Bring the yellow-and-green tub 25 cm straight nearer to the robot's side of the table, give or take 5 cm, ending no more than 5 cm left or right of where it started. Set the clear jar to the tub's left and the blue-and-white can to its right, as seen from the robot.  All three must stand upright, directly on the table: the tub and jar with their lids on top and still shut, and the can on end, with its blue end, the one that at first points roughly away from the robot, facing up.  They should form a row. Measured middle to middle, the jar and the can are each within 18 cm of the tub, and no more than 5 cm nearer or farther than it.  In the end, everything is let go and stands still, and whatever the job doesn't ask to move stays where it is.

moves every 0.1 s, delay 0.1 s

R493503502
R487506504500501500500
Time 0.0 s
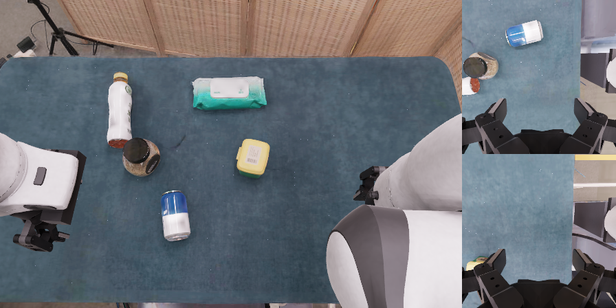C569 R554641272501600496494496400085e548553157 L432639281502600499492500400085e423554163

R469514510498507497500
R453522515495513495500
R436532520491521491500
R427538525488526488500
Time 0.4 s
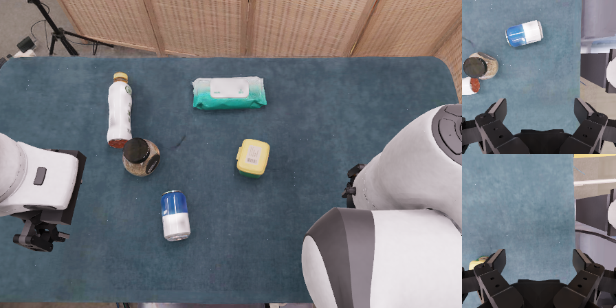C569 R545644274505600495484496401085e547551163 L432639281502600499492500400085e423554163

R422541530486530487500
R419542534485531488500
R419543535484532489500
R421542534484533488500
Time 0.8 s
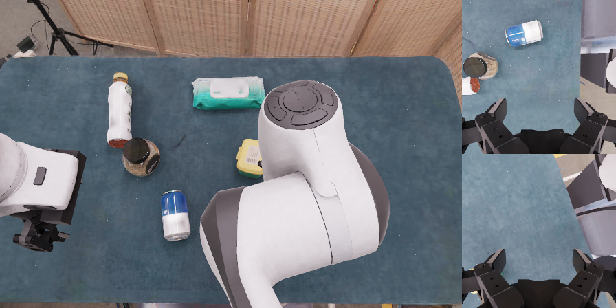C569 R525653280515598485458492410085e543547181 L432639281502600499492500400085e423554163

R424540534483533487500
R425539534484533486500
R424539534484533485500
R423540534484533485500
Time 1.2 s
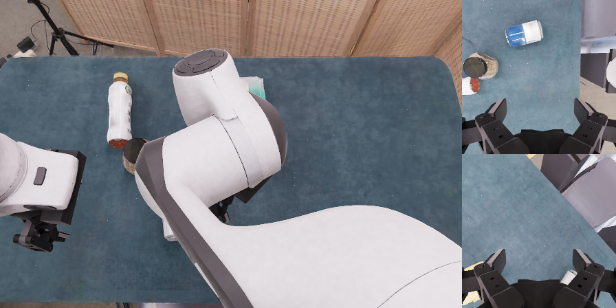C569 R499664289516592464425488435085e539552217 L432639281502600499492500400085e423554163

R422540534485532484500
R423541534485532484500
R429543533486530484500
R434545530487528485500
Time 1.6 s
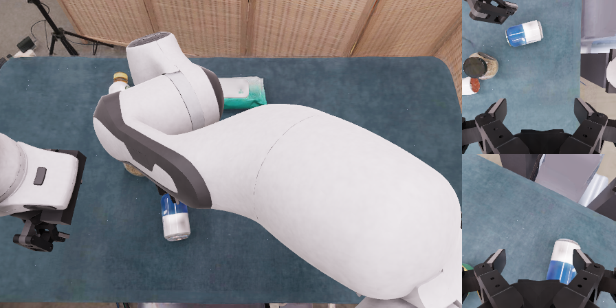C569 R477675297515584448407493464085e532568243 L432639281502600499492500400085e423554163

R450543523489522490500
R464539517491516493500e464559529
R480530511494510496500e472540515
R491521507496505497500
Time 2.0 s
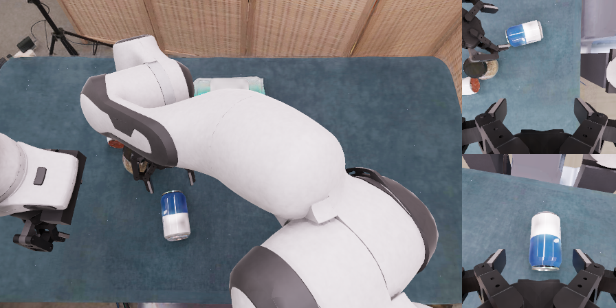C569 R465687302511578439402498481085e524584255 L432639281502600499492500400085e423554163

R495509503498502498500
R496501500
R497498499
R498498499
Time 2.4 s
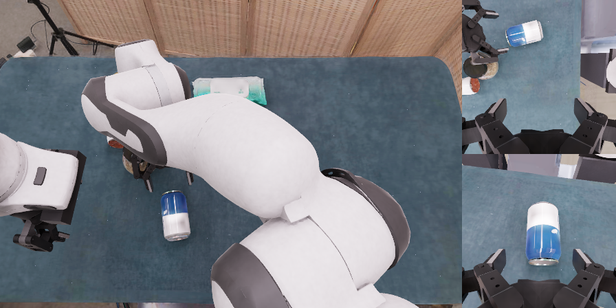C569 R464691303511578438401500483085e520589256 L432639281502600499492500400085e423554163

R499500498
R499501498
R498502499
R498503500
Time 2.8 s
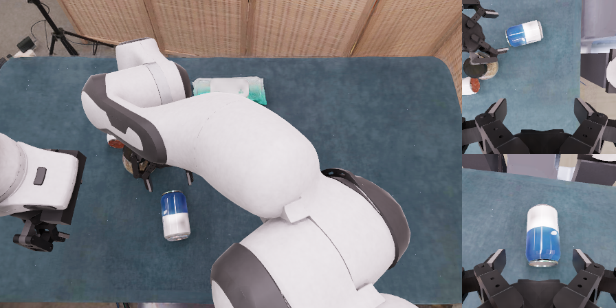C569 R464690303510577437401500484085e520589256 L432639281502600499492500400085e423554163

R498502500
hold
hold
hold
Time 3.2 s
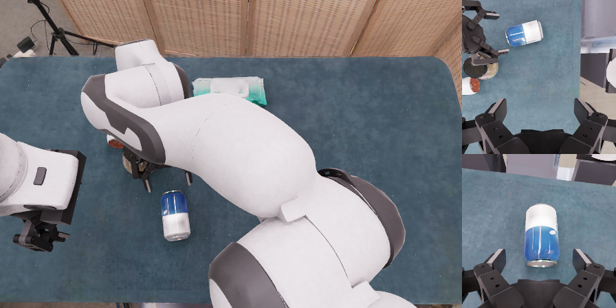C569 R463691303511577437401500484085e520590257 L432639281502600499492500400085e423554163

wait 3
R500505493
R499511487
R500528478
R502543471e489493490
R504546470e487494489
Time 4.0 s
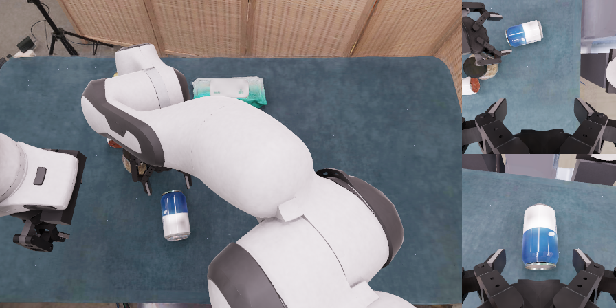C569 R462696299510576436401500485085e518590256 L432639281502600499492500400085e423554163

R507543473
R507531480502498501500
R506521486501498502500
R505511492501498502500e493493492
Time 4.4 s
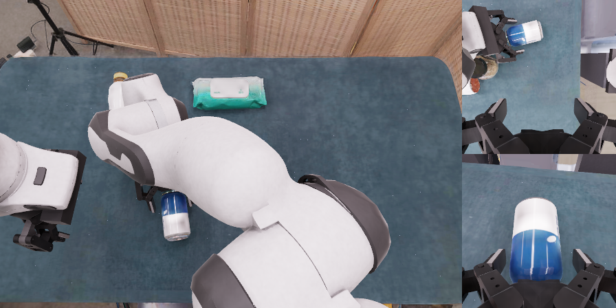C569 R463707292511576436401502485085e515591254 L432639281502600499492500400085e423554163

R505505496501498503500e492493491
R504503498502498502500
R503502498502498502500
R502500498502498502500
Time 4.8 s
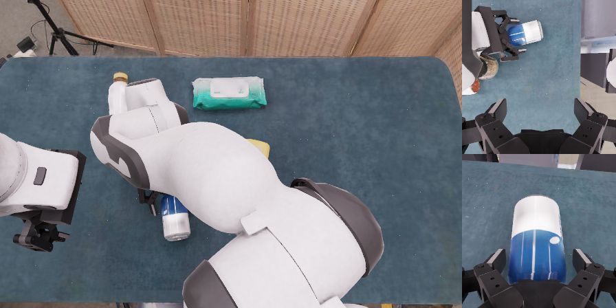C569 R463708292511575435401502485085e513591254 L432639281502600499492500400085e423554163

R503500499502498503500
R504499498501499502460e495492492
R504498497501499501460e493493491
R503498497501499500460
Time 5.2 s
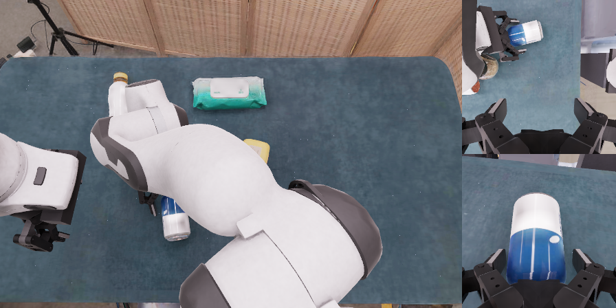C569 R464709292510576436401500484070e512590252 L432639281502600499492500400085e423554163

R501498497501499500460
R499499497500500500460
R500499499499500500460
R500492501499500500460e494498494
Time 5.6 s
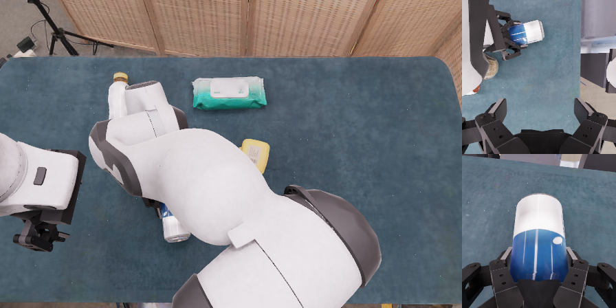C569 R464709291511577437401500483061e510588250 L432639281502600499492500400085e423554163

R500485501e494495492
R500469501
R499454499
R499451498
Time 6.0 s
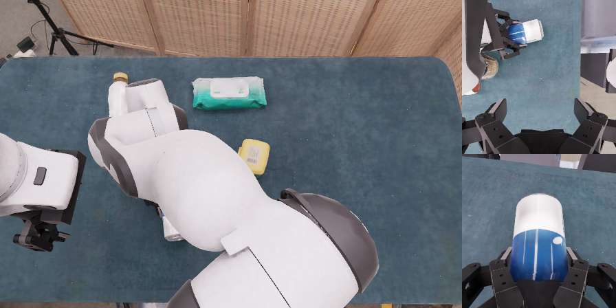C569 R464705292511577437401500483061e510586249 L432639281502600499492500400085e423554163

R499455498
R501470498
R502484497e498494494
R502494496e496499496
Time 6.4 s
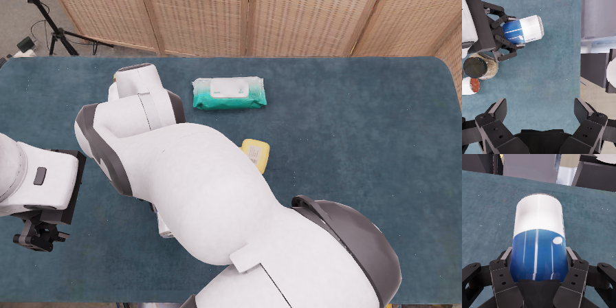C569 R463694292510578438402499483061e511581246 L432639281502600499492500400085e423554163

R501498497
R500498497
R499497498
R499497500
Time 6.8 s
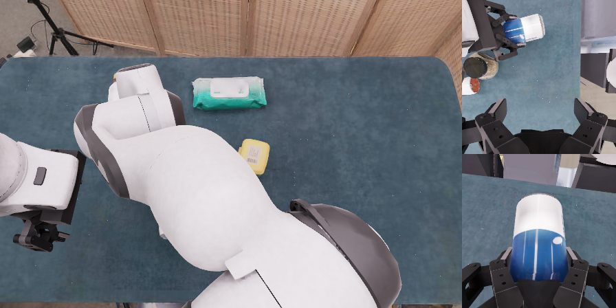C569 R464694291511577437401500483061e510581245 L432639281502600499492500400085e423554163

R500497501
R499498503
R498499503
R498499503
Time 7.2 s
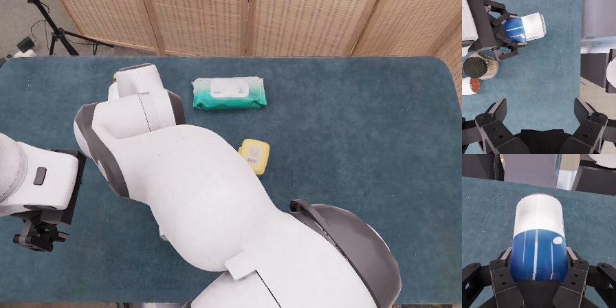C569 R464693291511577437401500483061e510581245 L432639281502600499492500400085e423554163

R498501502
R499502501
R499503500
R500503500
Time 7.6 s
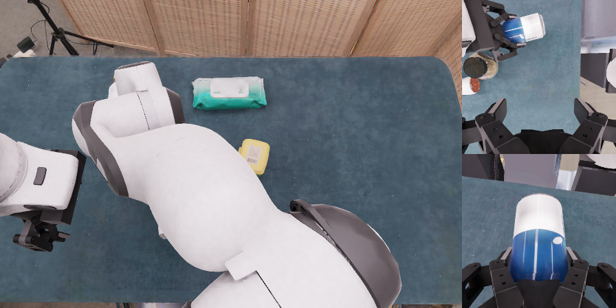C569 R464693291511577437401500483061e510581245 L432639281502600499492500400085e423554163

R500503501
R500502501
hold
hold
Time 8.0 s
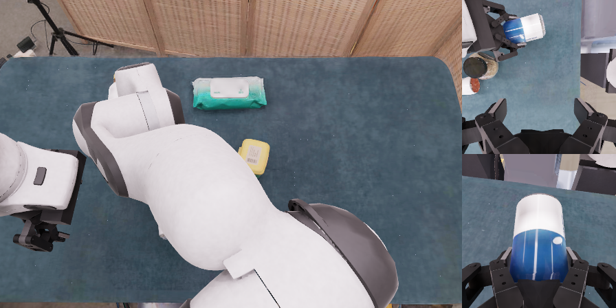C569 R464694291511576437401500483061e510581245 L432639281502600499492500400085e423554163

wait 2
R507496497501500501490
R514494495
R529489489506494508490
R542484483512489514490
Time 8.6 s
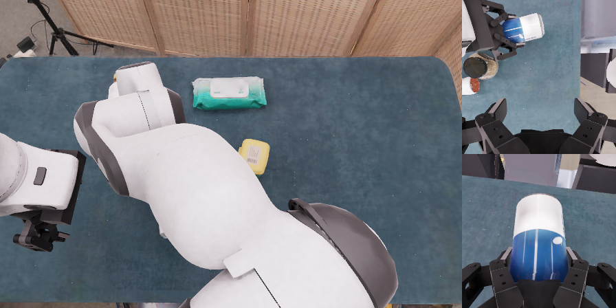C569 R465694292511577437402499482061e512579243 L432639281502600499492500400085e423554163

R555479476518483521490
R565474469522479524490
R571474463524477526490 L501503504
R574477459526476527490 L501505507
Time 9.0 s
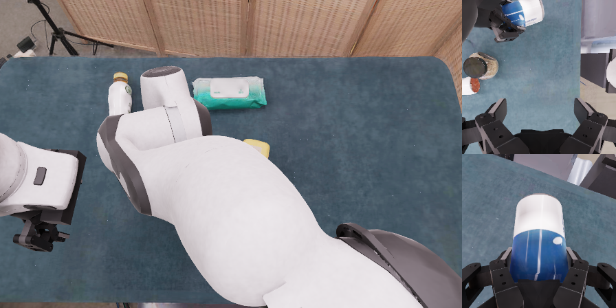C569 R477690290501588453408482465061e521565233 L432639281502600499492500400085e423554163

R575483458526475527490 L503512517500495500500
R573487459527475528490 L505520526499491500500
R569491460526476528490 L508530538498483500500
R567493462527477528490 L510538547497478500500
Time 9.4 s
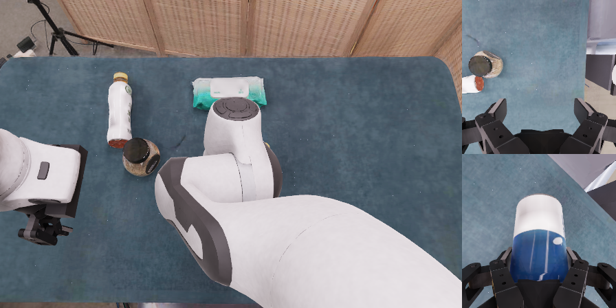C569 R496687283483595474427470438061e538551215 L432642285502600502498502400085e423552169

R565493464527477528490 L512542555497473500500
R564493466528477527490 L512545559497471500500
R563493467528477527490 L513545561496470499500
R562493468529476528490 L513545561497469499500
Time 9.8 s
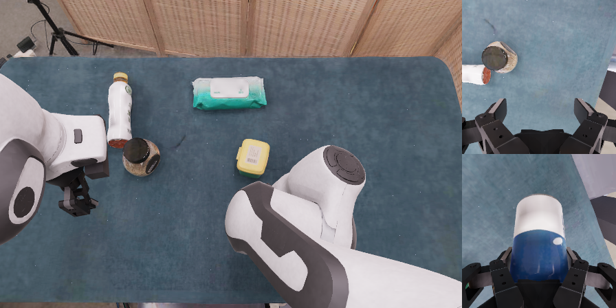C569 R514687275460591490452470418061e552547201 L435653300499600503525503403085e426547187

R562494468529476528490 L513544561497469498500
R561494467529476530490 L513544561497469498500
R558498467528476530490 L511545558498470499500
R555503469528477530490 L510546556498471499500
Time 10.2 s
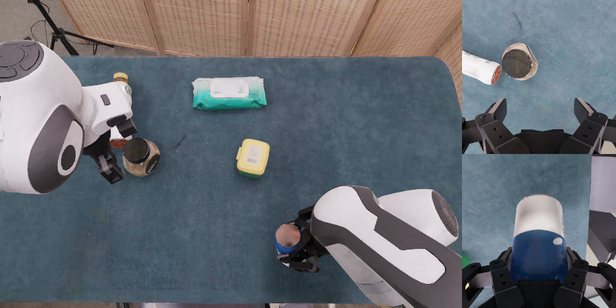C569 R533687268438578499480482404061e562547195 L439665316501600501553501415085e428547209

R542515475522483522490e493503542 L507544546498475500500
R533527481515488514490e473505569 L504542537498479501500
R521535487506492504490 L501535525499485502500
R511539489499493499490 L500529517499490502500
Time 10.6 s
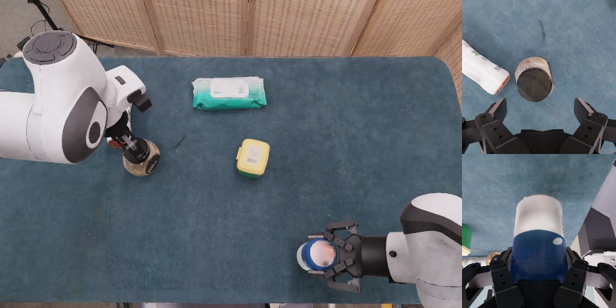C569 R544688264422562509491503400061e563548201 L442677327501600500571499429085e428551226

R502535490497494497490 L500522510500494502500
R498527491497495498490 L499517506500496501500
R497517491498496499490e483507528 L499511504
R497509492e489504515 L499508503
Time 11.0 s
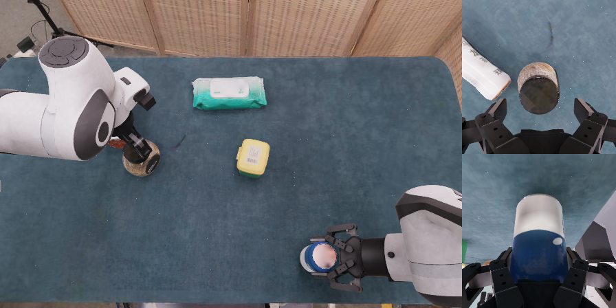C569 R545695263423564504495500400061e557550215 L442681328501600500574499432085e428553231

R497505492 L499506503
R497504492 L499505503
R497504492 L499505503
R498504491 L499505503
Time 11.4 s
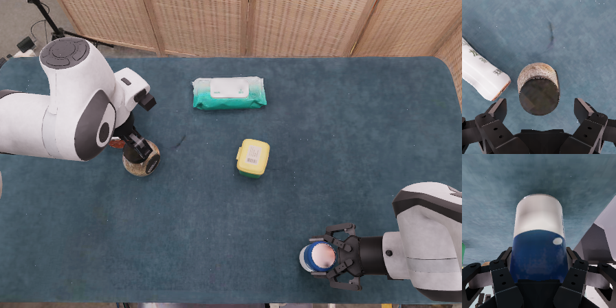C569 R545696263424564503496500400061e555551218 L442682328501600500574499433085e428553232

R498504491 L499505503
R498504492 L499504502
R498503493 L499502502
R498502496
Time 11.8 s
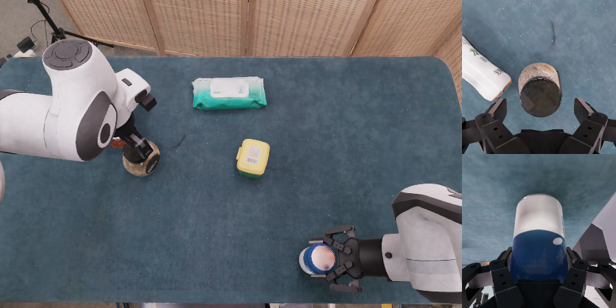C569 R545697262423564502497500400061e554551219 L442683329500600500575500434085e428553233

hold
hold
hold
hold
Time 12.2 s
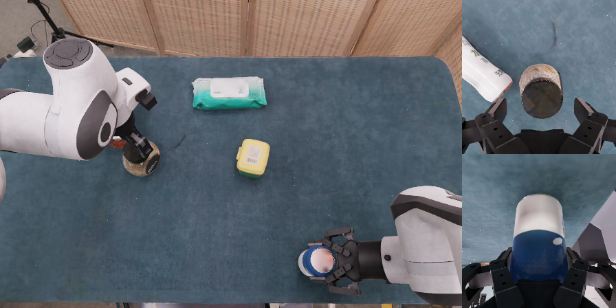C569 R545697261423564502497500400061e554551219 L442683330500600500575500434085e427554233

hold
R501500501500500500524 L499507496
R501500501500500500524 L498515493
R501500501500500500524 L498524493
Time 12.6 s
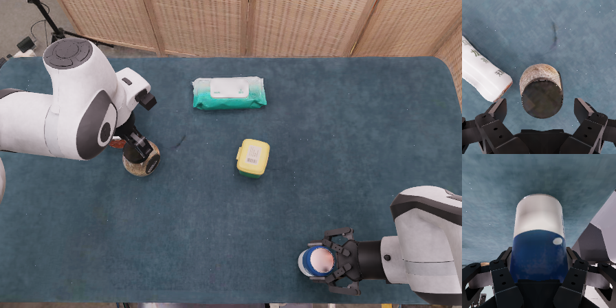C569 R544697261423564502497500400063e554551219 L442683329500600500575500434085e427554234

R501500501500500500520 L499532494
R501500501500500500507 L499531495
L499527496
R506496501 L499516497
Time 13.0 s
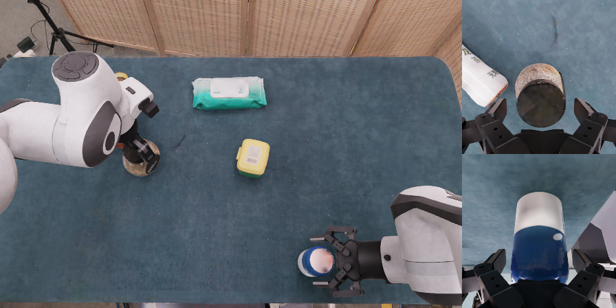C569 R544697261423564502497500400085e554551219 L442692328501600499575499433085e427556237

R511492500 L498508498
R523481499 L497502498
R533471497 L497499499
R538451499 L497499499
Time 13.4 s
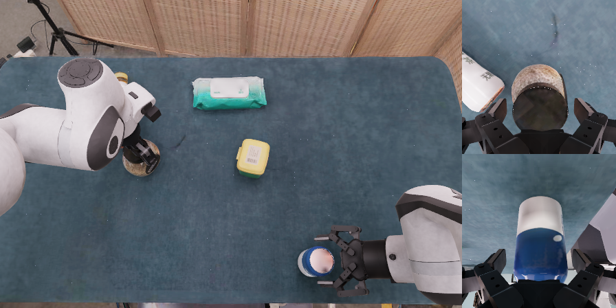C569 R548696261424565501498500400085e556551217 L442694328501600499575499433085e427557239

R539435501 L497499499
R530427504503504502500 L497499498501500501460
R522425505504504502500 L498499498500500501460
R512439503505504502500 L500499497500500501460
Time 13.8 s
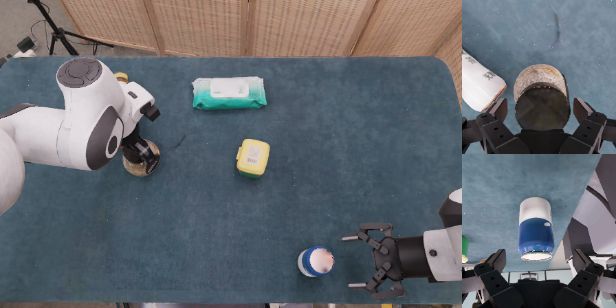C569 R560682260424565498499496400085e565548200 L441694329500600500575499433075e427557239

R506454501503502501500 L501499497500500500460
R502474499 L501500497500500500460
R500489496 L501500497500500500460
R500498495498499497500 L501494497500500500460
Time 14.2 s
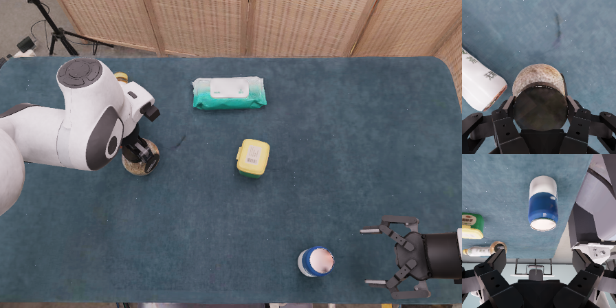C569 R563668262422562505496502400085e570549179 L441694329500600500575500433060e427557239

R501501495498499496500 L501489497
R502501494498499497500 L500477497
R502501494498500497500 L500465498
R502500496498500497500 L500462499
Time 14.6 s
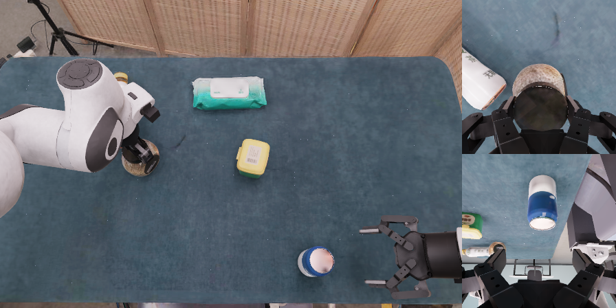C569 R563668261422563503497500400085e570549179 L441692328500600500574500433060e427556237

R501499498 L501462499
R499498499 L502472499
R498498500 L503483499
R498499500 L504491499
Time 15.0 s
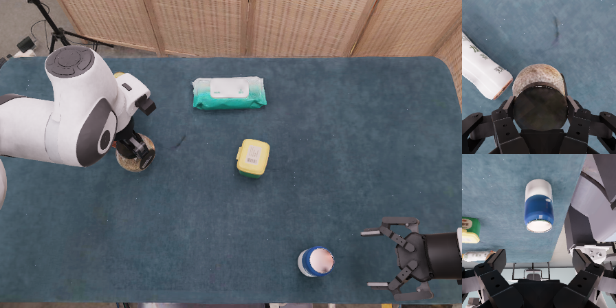C569 R563668261424565501497499400085e570549178 L440684328498600501574502433060e427553233

L504495499
L504495499
L504494500
L504494501
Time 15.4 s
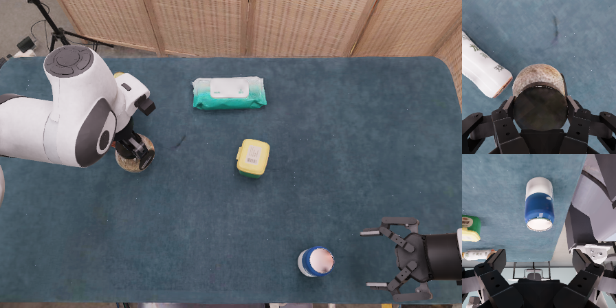C569 R563668260424564502497500400085e570550177 L440684328498600501575502433060e428553232

L504494502
L503494502
L502496503
L501498502
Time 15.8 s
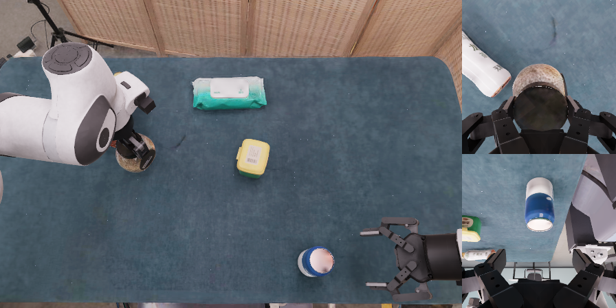C569 R563668261424565503497500400085e570550176 L441682328500600500575500434060e428553231

hold
hold
L499502500
L499502500
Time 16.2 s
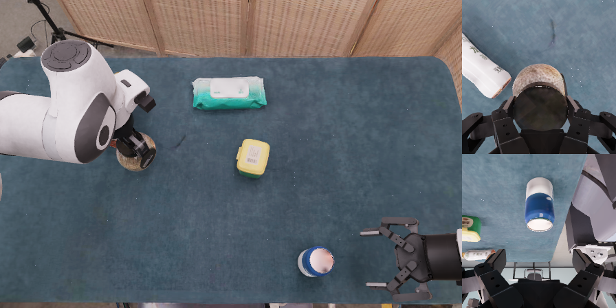C569 R563668261424565503497500400085e570550176 L441682328500600500575500434060e428553231

L499502500
L499502500
L499502500
L499502500
L499502500
L500502500
L500502500
L500502500
L500502500
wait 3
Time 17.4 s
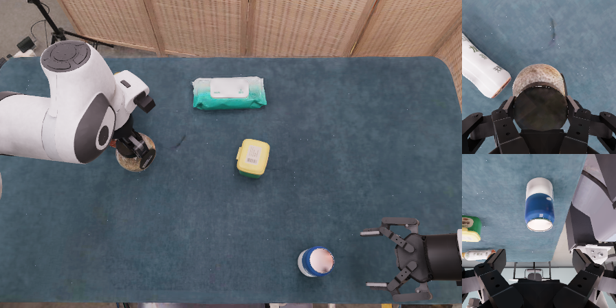C569 R563668260424564503496500400085e570550176 L441683328500600500575500433060e428553231

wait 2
L505499494
L509499487
L520499467
L529497450
L538494431
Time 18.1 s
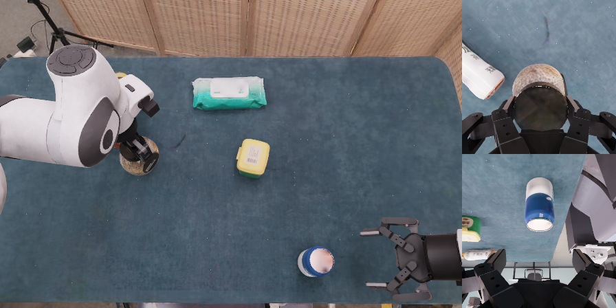C569 R563668260424564502497500400085e570550176 L445684323501600498573498432060e429552229

L544490418502498501490
L546488411503497501490
L545487409503497501490
L542488410504497502490
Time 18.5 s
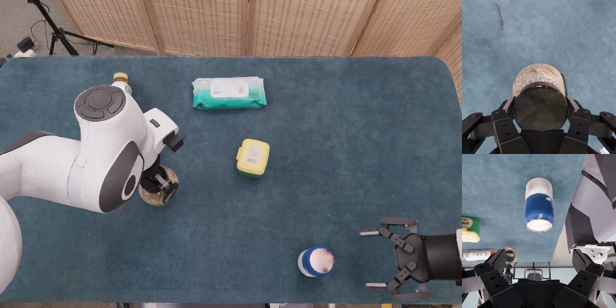C569 R563668260424565502497499400085e570550177 L460684300501600496573496431060e431548215

L540489413504497502490
L539494417504497501490
L538499420505497501490
L528511437505497501490
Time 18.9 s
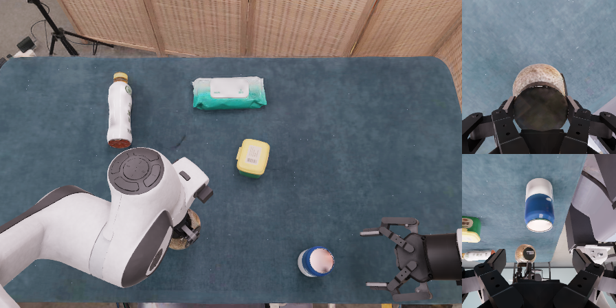C569 R563668261424565502497500400085e570550177 L472684278501600496572497431060e432546200

L519520454505496501490
L508524475504496500490
L502524489502496500490
L501520497501496499490
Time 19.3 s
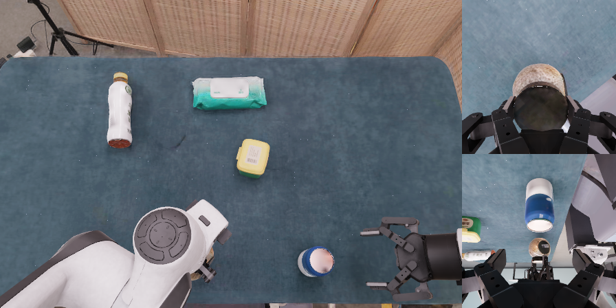C569 R563668261424565502497500400085e570550177 L478689263499600500573500431060e433546193

L502517500500497499490
L503512501500497500490
L502507501
L502503502
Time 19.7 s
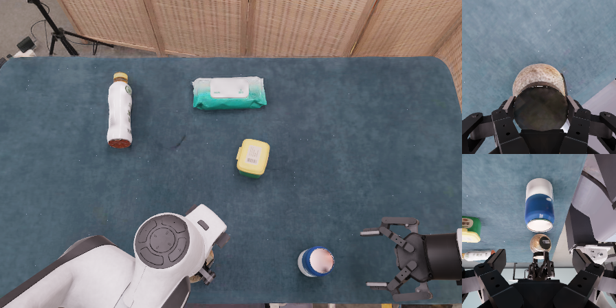C569 R563668261424565502497499400085e570550177 L478693263500600499573499432060e434546197

L503501503
L503500503502498500490
L503500503502498500490
L502501502
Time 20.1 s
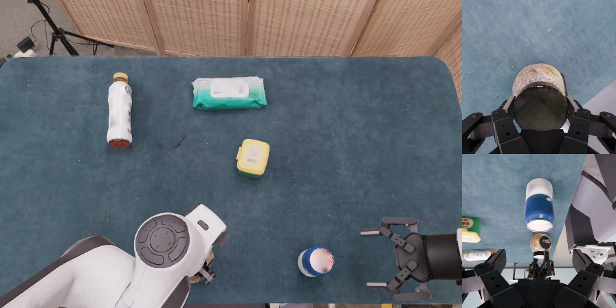C569 R563668261424565502497499400085e570550177 L478693263500600499574499433060e434546198

hold
hold
hold
hold
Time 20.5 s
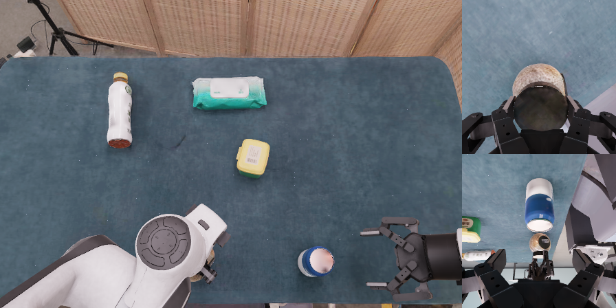C569 R563668261424565502497500400085e570550177 L478694263500600500575500433060e435546198

hold
hold
hold
hold
L500499500500500500525
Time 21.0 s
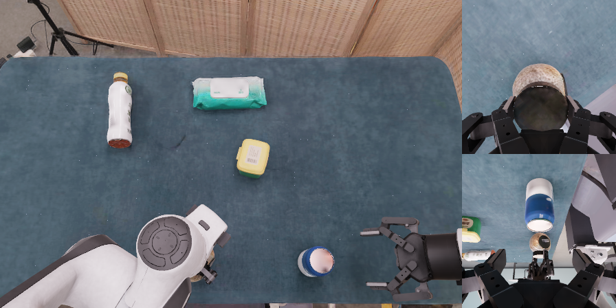C569 R563668261424565502497500400085e570550177 L478694263500600500574500433060e435546199

L500499500500500500525
L500499500500500500525
L500499500500500500518
L499500499500500500506
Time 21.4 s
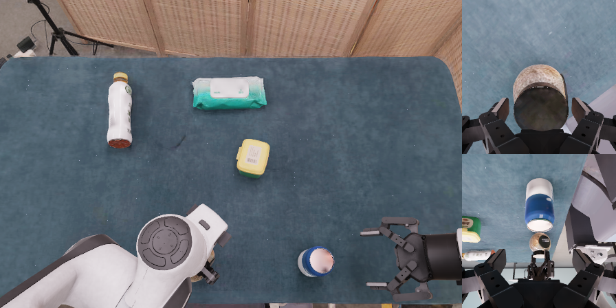C569 R563668261424565502497500400085e570550177 L479694263500600500574500433085e435546199

hold
L499492499
L498484499
L500462502500499500500
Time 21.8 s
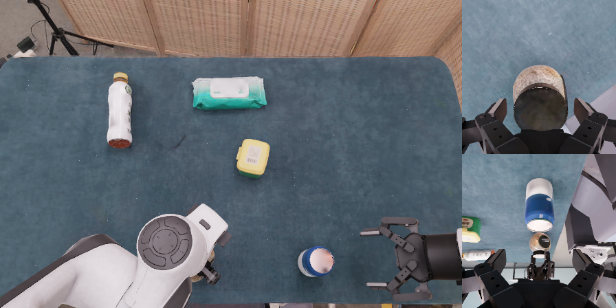C569 R563668261424565502497500400085e570550177 L479693263500600500574500433085e434546198

L502442505500498500500
L515443528500493500500
L527452547501489499500
L536475564500485499500
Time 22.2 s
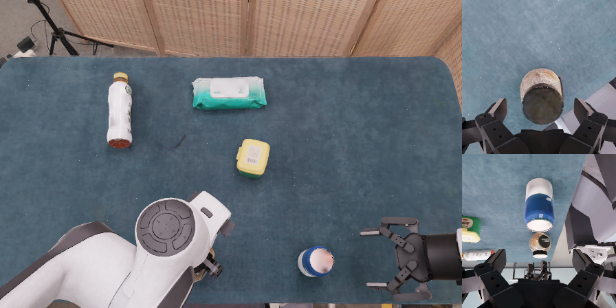C569 R563668260424565502497500400085e570550177 L481681268500600501577500436085e432546192

L541498574498484500500
L545515579495483500500
L550525581493483499500
L554527582493483498500
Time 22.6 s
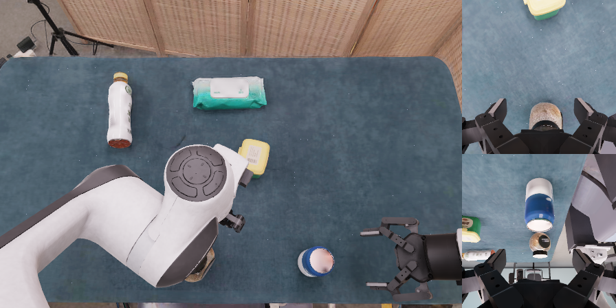C569 R563668260424565502497500400085e570550177 L491675288499600506586504449085e435547204

L554525583493483498500
L551524580494484499500
L547522577495485499500
L537527558496489500500
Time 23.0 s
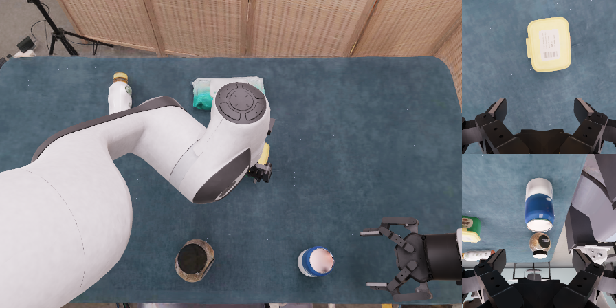C569 R563668260424565502497500400085e570550177 L507682315500600502594501467085e441557234

L529531540497493500500
L518529521497496501500
L510524508498498501500
L505513503
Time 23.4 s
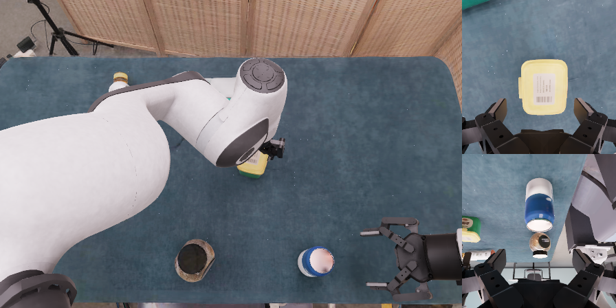C569 R563668260424565502497500400085e570550177 L513690324500600501596500473085e446565247

L503503502
L503498502
L503496502
L503497502
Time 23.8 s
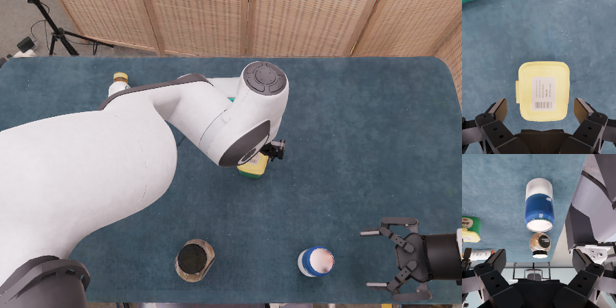C569 R563668260424565502497500400085e570550177 L513693324499600500596500473085e447567249

L503497501
L503498500
L502499500
hold
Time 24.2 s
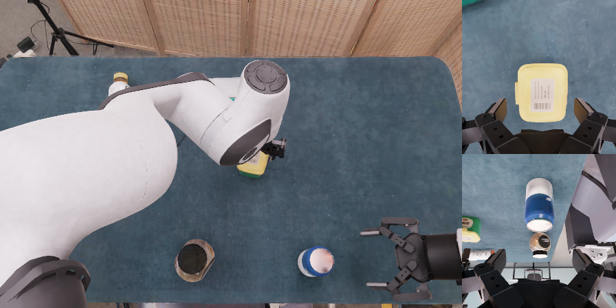C569 R563668260424565502497500400085e570550177 L514692325500600501596500473085e447567249

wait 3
L501507501
L503515503
L503529503
L504541504
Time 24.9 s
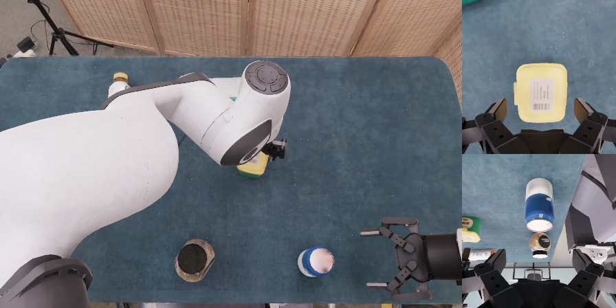C569 R563668260424565502497500400085e570550177 L514693325499600500596501473085e447568250

L504545504
L505544504
L504534505
L504524505
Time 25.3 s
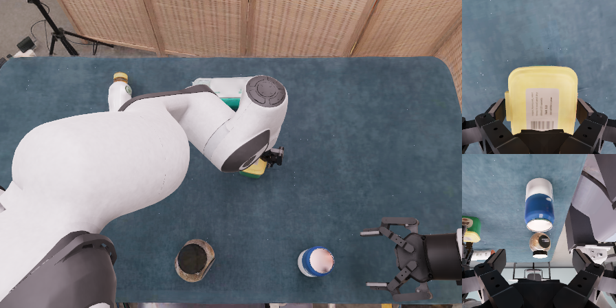C569 R563668260424565502497500400085e570550177 L514705324499600499596501473085e450573254

L503512506
L503504506
L503500505
L502499505
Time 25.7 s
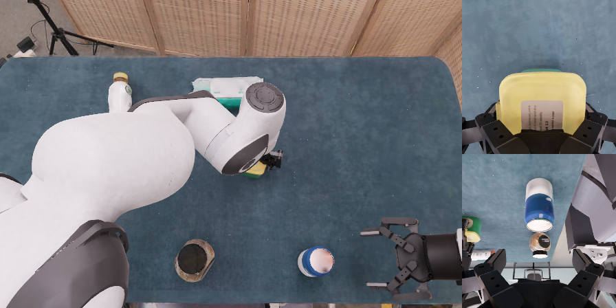C569 R563668260424565502497500400085e570550177 L514710325499600498596501473085e451576257

L502500504
L501501502
L501501501501500499460
L500501500500500499460
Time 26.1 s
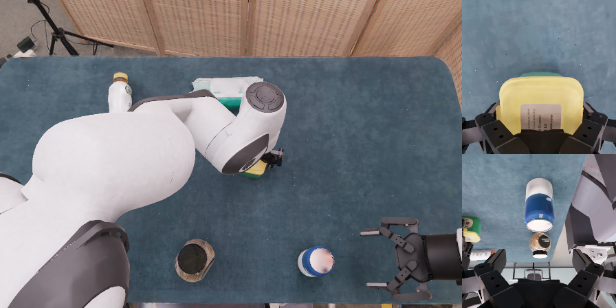C569 R563668260424565502497500400085e570550177 L515709326500600500596500473083e451576257

L500501499500500500460
L499501499499500500460
L499501499499500500460
L499501499499500500460
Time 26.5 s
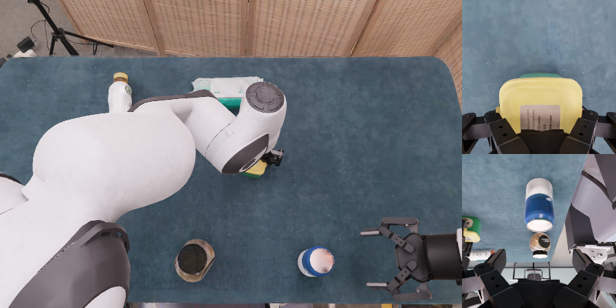C569 R563668260424565502497500400085e570550177 L515709326500600500596500473063e451576257

L499501499499500500460
L499502499
L499494499
L499487499
L499469499
L499452498
L499446498
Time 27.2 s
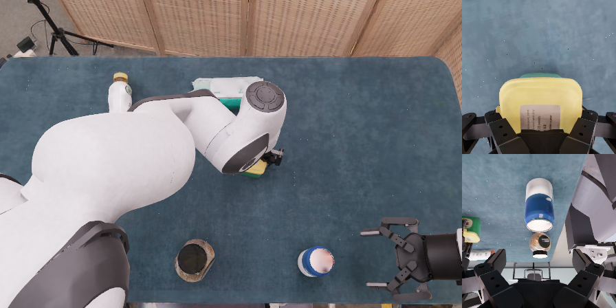C569 R563668260424565502497500400085e570550177 L515708326500600501596500473063e451576256

L499446496
L499460494
L498476492497500499490
L498487490497500498490
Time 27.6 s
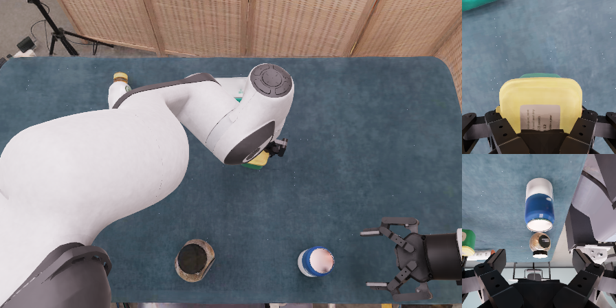C569 R563668261424565502497500400085e570550177 L515696328498600503596502474063e449571252

L498493490496500498490
L499494490496500498490
L499493491497501498490
L499492492497501498490
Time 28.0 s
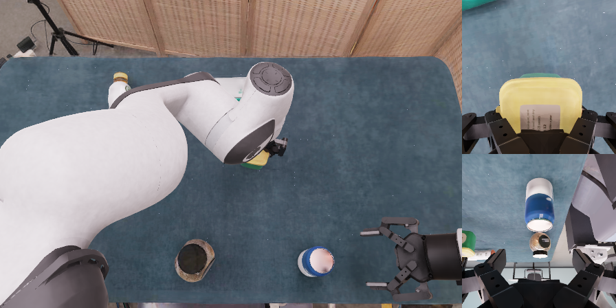C569 R563668261424565502497500400085e570550177 L515695327499600502597501475063e449570251

L498492494
L498493496
L498496498
hold
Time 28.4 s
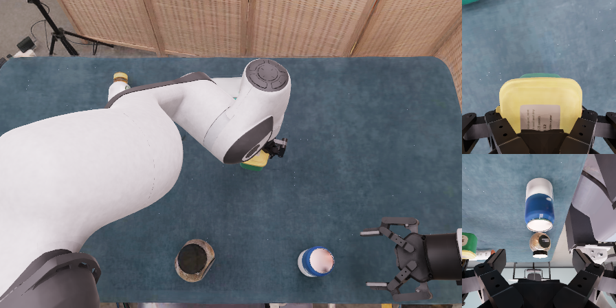C569 R563668261424565502497500400085e570550177 L515694326500600499597499474063e448569250

hold
L501502500
L501502501
L501501502
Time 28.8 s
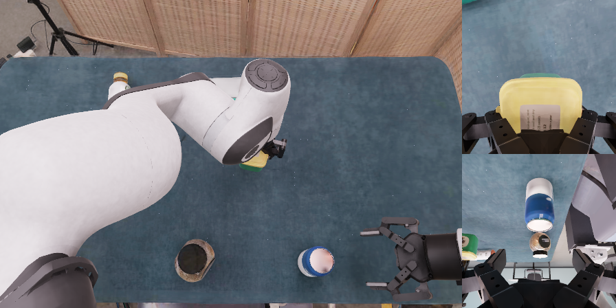C569 R563668261424565502497500400085e570550177 L515693325500600499596500474063e448568250

L501501502
L502501502
L502501502
L502501502
L501501502
L501501494
L501501487
L501501467
L500500449
L498497428
L495494415
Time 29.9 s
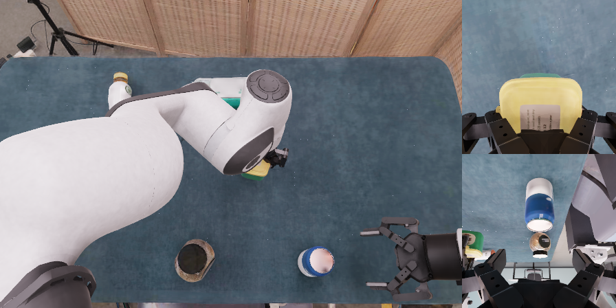C569 R563668261424565502497500400085e570550177 L516695318501600497596498472063e448566247

L493492407503498501490
L491491405503497502490
L489492406503497501490
L489493408503497501490
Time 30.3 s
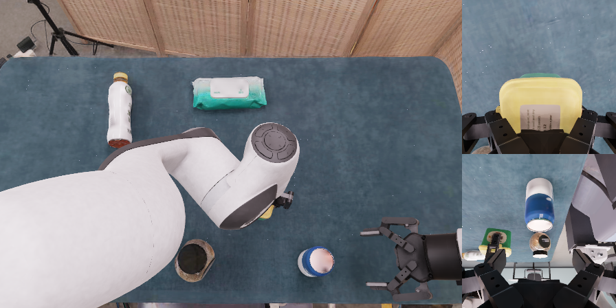C569 R563668261424565502497500400085e570550177 L516695292501600497596499471063e447558235

L489505418504497500490
L490517426504497500490
L492527449503497500490
L494534469502497500490
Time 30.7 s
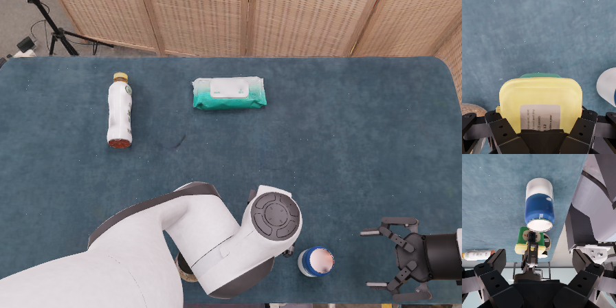C569 R563668261424565502497500400085e570550177 L514698267500600498596499471063e447553224

L496531489503498500490
L499528500
L502524502
L503520501
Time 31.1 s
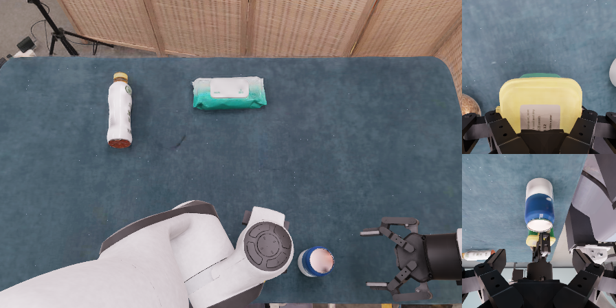C569 R563668261424565502497500400085e570550177 L512706262500600499596500472063e449555226

L505513501
L506508502
L507504503
L506503503
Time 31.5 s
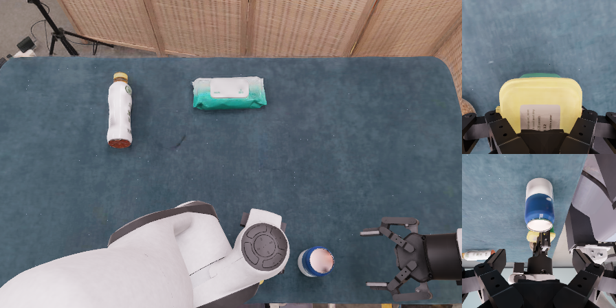C569 R563668261424565502497500400085e570550177 L512708261500600498596500473063e451556228

L506503503
L505504501
L504504500
L502503500
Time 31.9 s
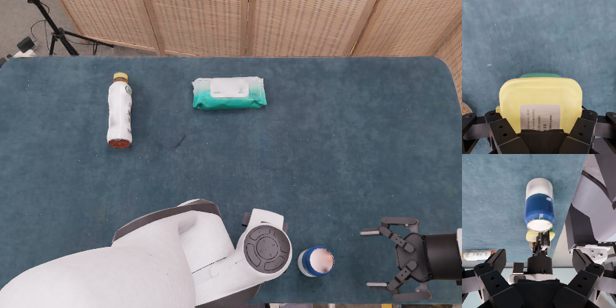C569 R563668261424565502497500400085e570550177 L513709262500600500596500473063e451556229

hold
hold
hold
L499499500500500500522
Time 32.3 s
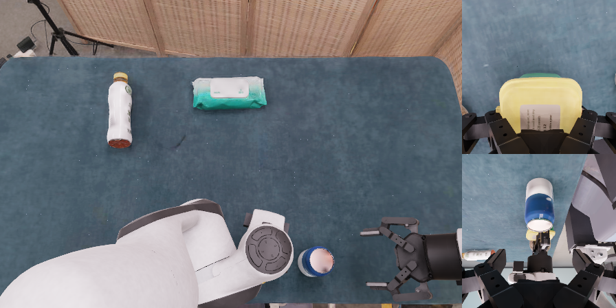C569 R563668261424565502497500400085e570550177 L513709262500600500596500473063e452557229

L499499500500500500522
L499499500500500500522
L499499500500500500516
hold
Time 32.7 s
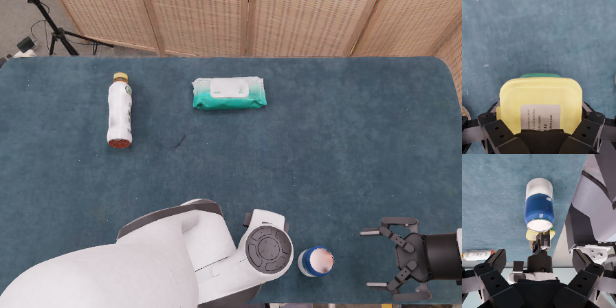C569 R563668261424565502497500400085e570550177 L513709262500600500596500473083e452557229

hold
L499490500
L499481500
L499457500
L497434499
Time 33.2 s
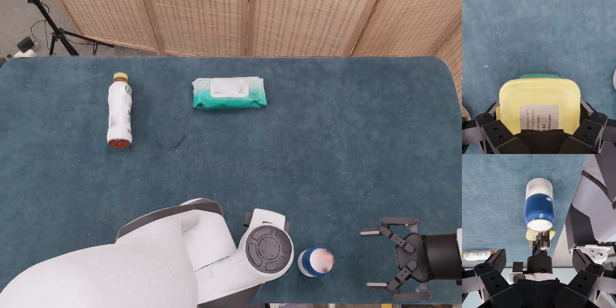C569 R563668261424565502497500400085e570550177 L514707262501600500597499474084e450555226

L495415499
L492405498
L491418496
L491436493
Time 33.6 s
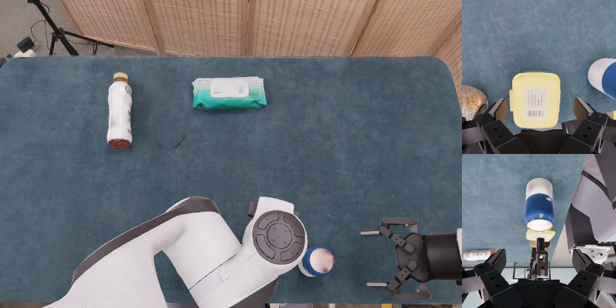C569 R563668261424565502497500400085e570550177 L515688264501600500597499475084e443550214

L492464491
L494485490497502500500
L496498489496502500500
L497502488495502500500
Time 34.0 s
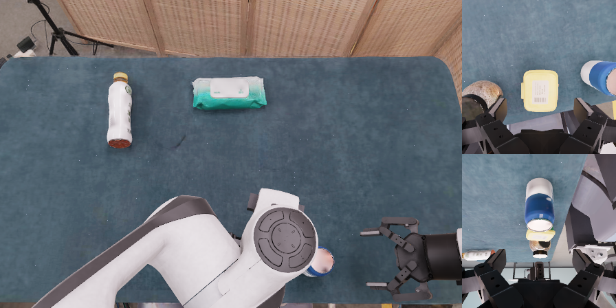C569 R563668261424565502497500400085e570550177 L514675265500600504597501475084e437547201

L497502489495502500500
L498502489496502500500
L499501491497502499500
L499500494
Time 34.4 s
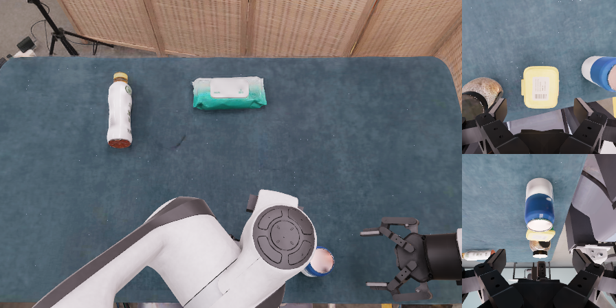C569 R563668261424565502497500400085e570550177 L513675263500600501597501474084e437547201

L499499497
L498498499
L498498500
L498498500
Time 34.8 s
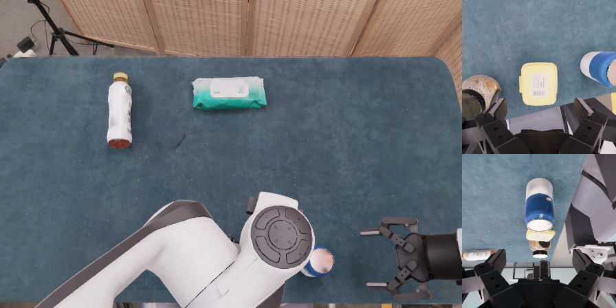C569 R563668261424565502497500400085e570550177 L513676262500600499596499473084e437547201

L498498500
L498498501
L499498501
hold
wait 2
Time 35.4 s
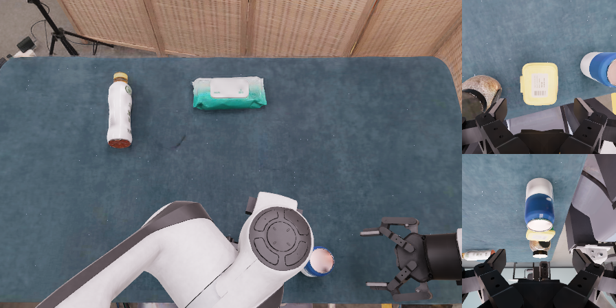C569 R563668261424565502497500400085e570550177 L513675262500600500596500473084e437547200

hold
hold
hold
hold
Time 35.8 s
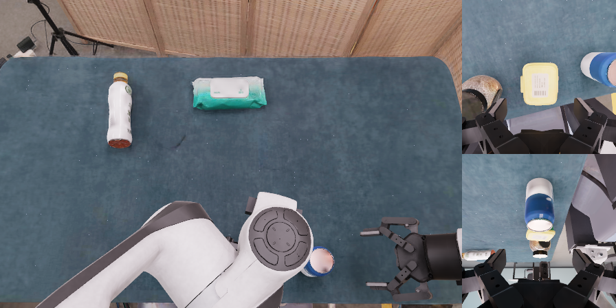C569 R563668261424565502497500400085e570550177 L513675262500600500596500473084e437547200

hold
hold
hold
hold
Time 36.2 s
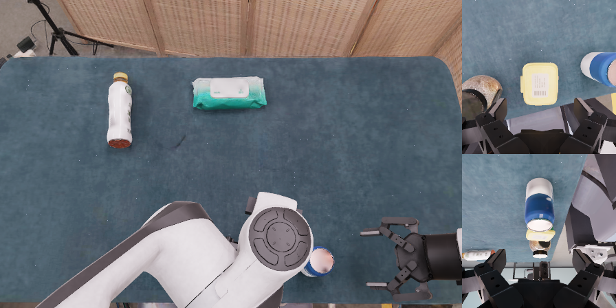C569 R563668261424565502497500400085e570550177 L513675262500600500596500473084e437547200

hold
hold
hold
hold
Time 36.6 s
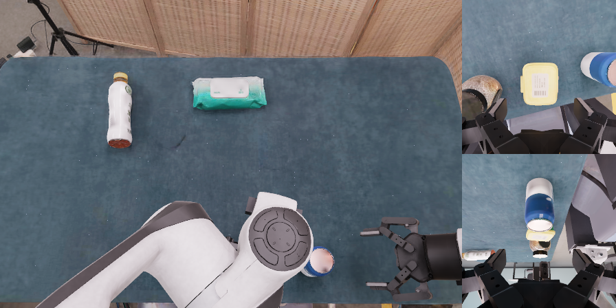C569 R563668261424565502497500400085e570550177 L513675262500600500596500473084e437547200

done
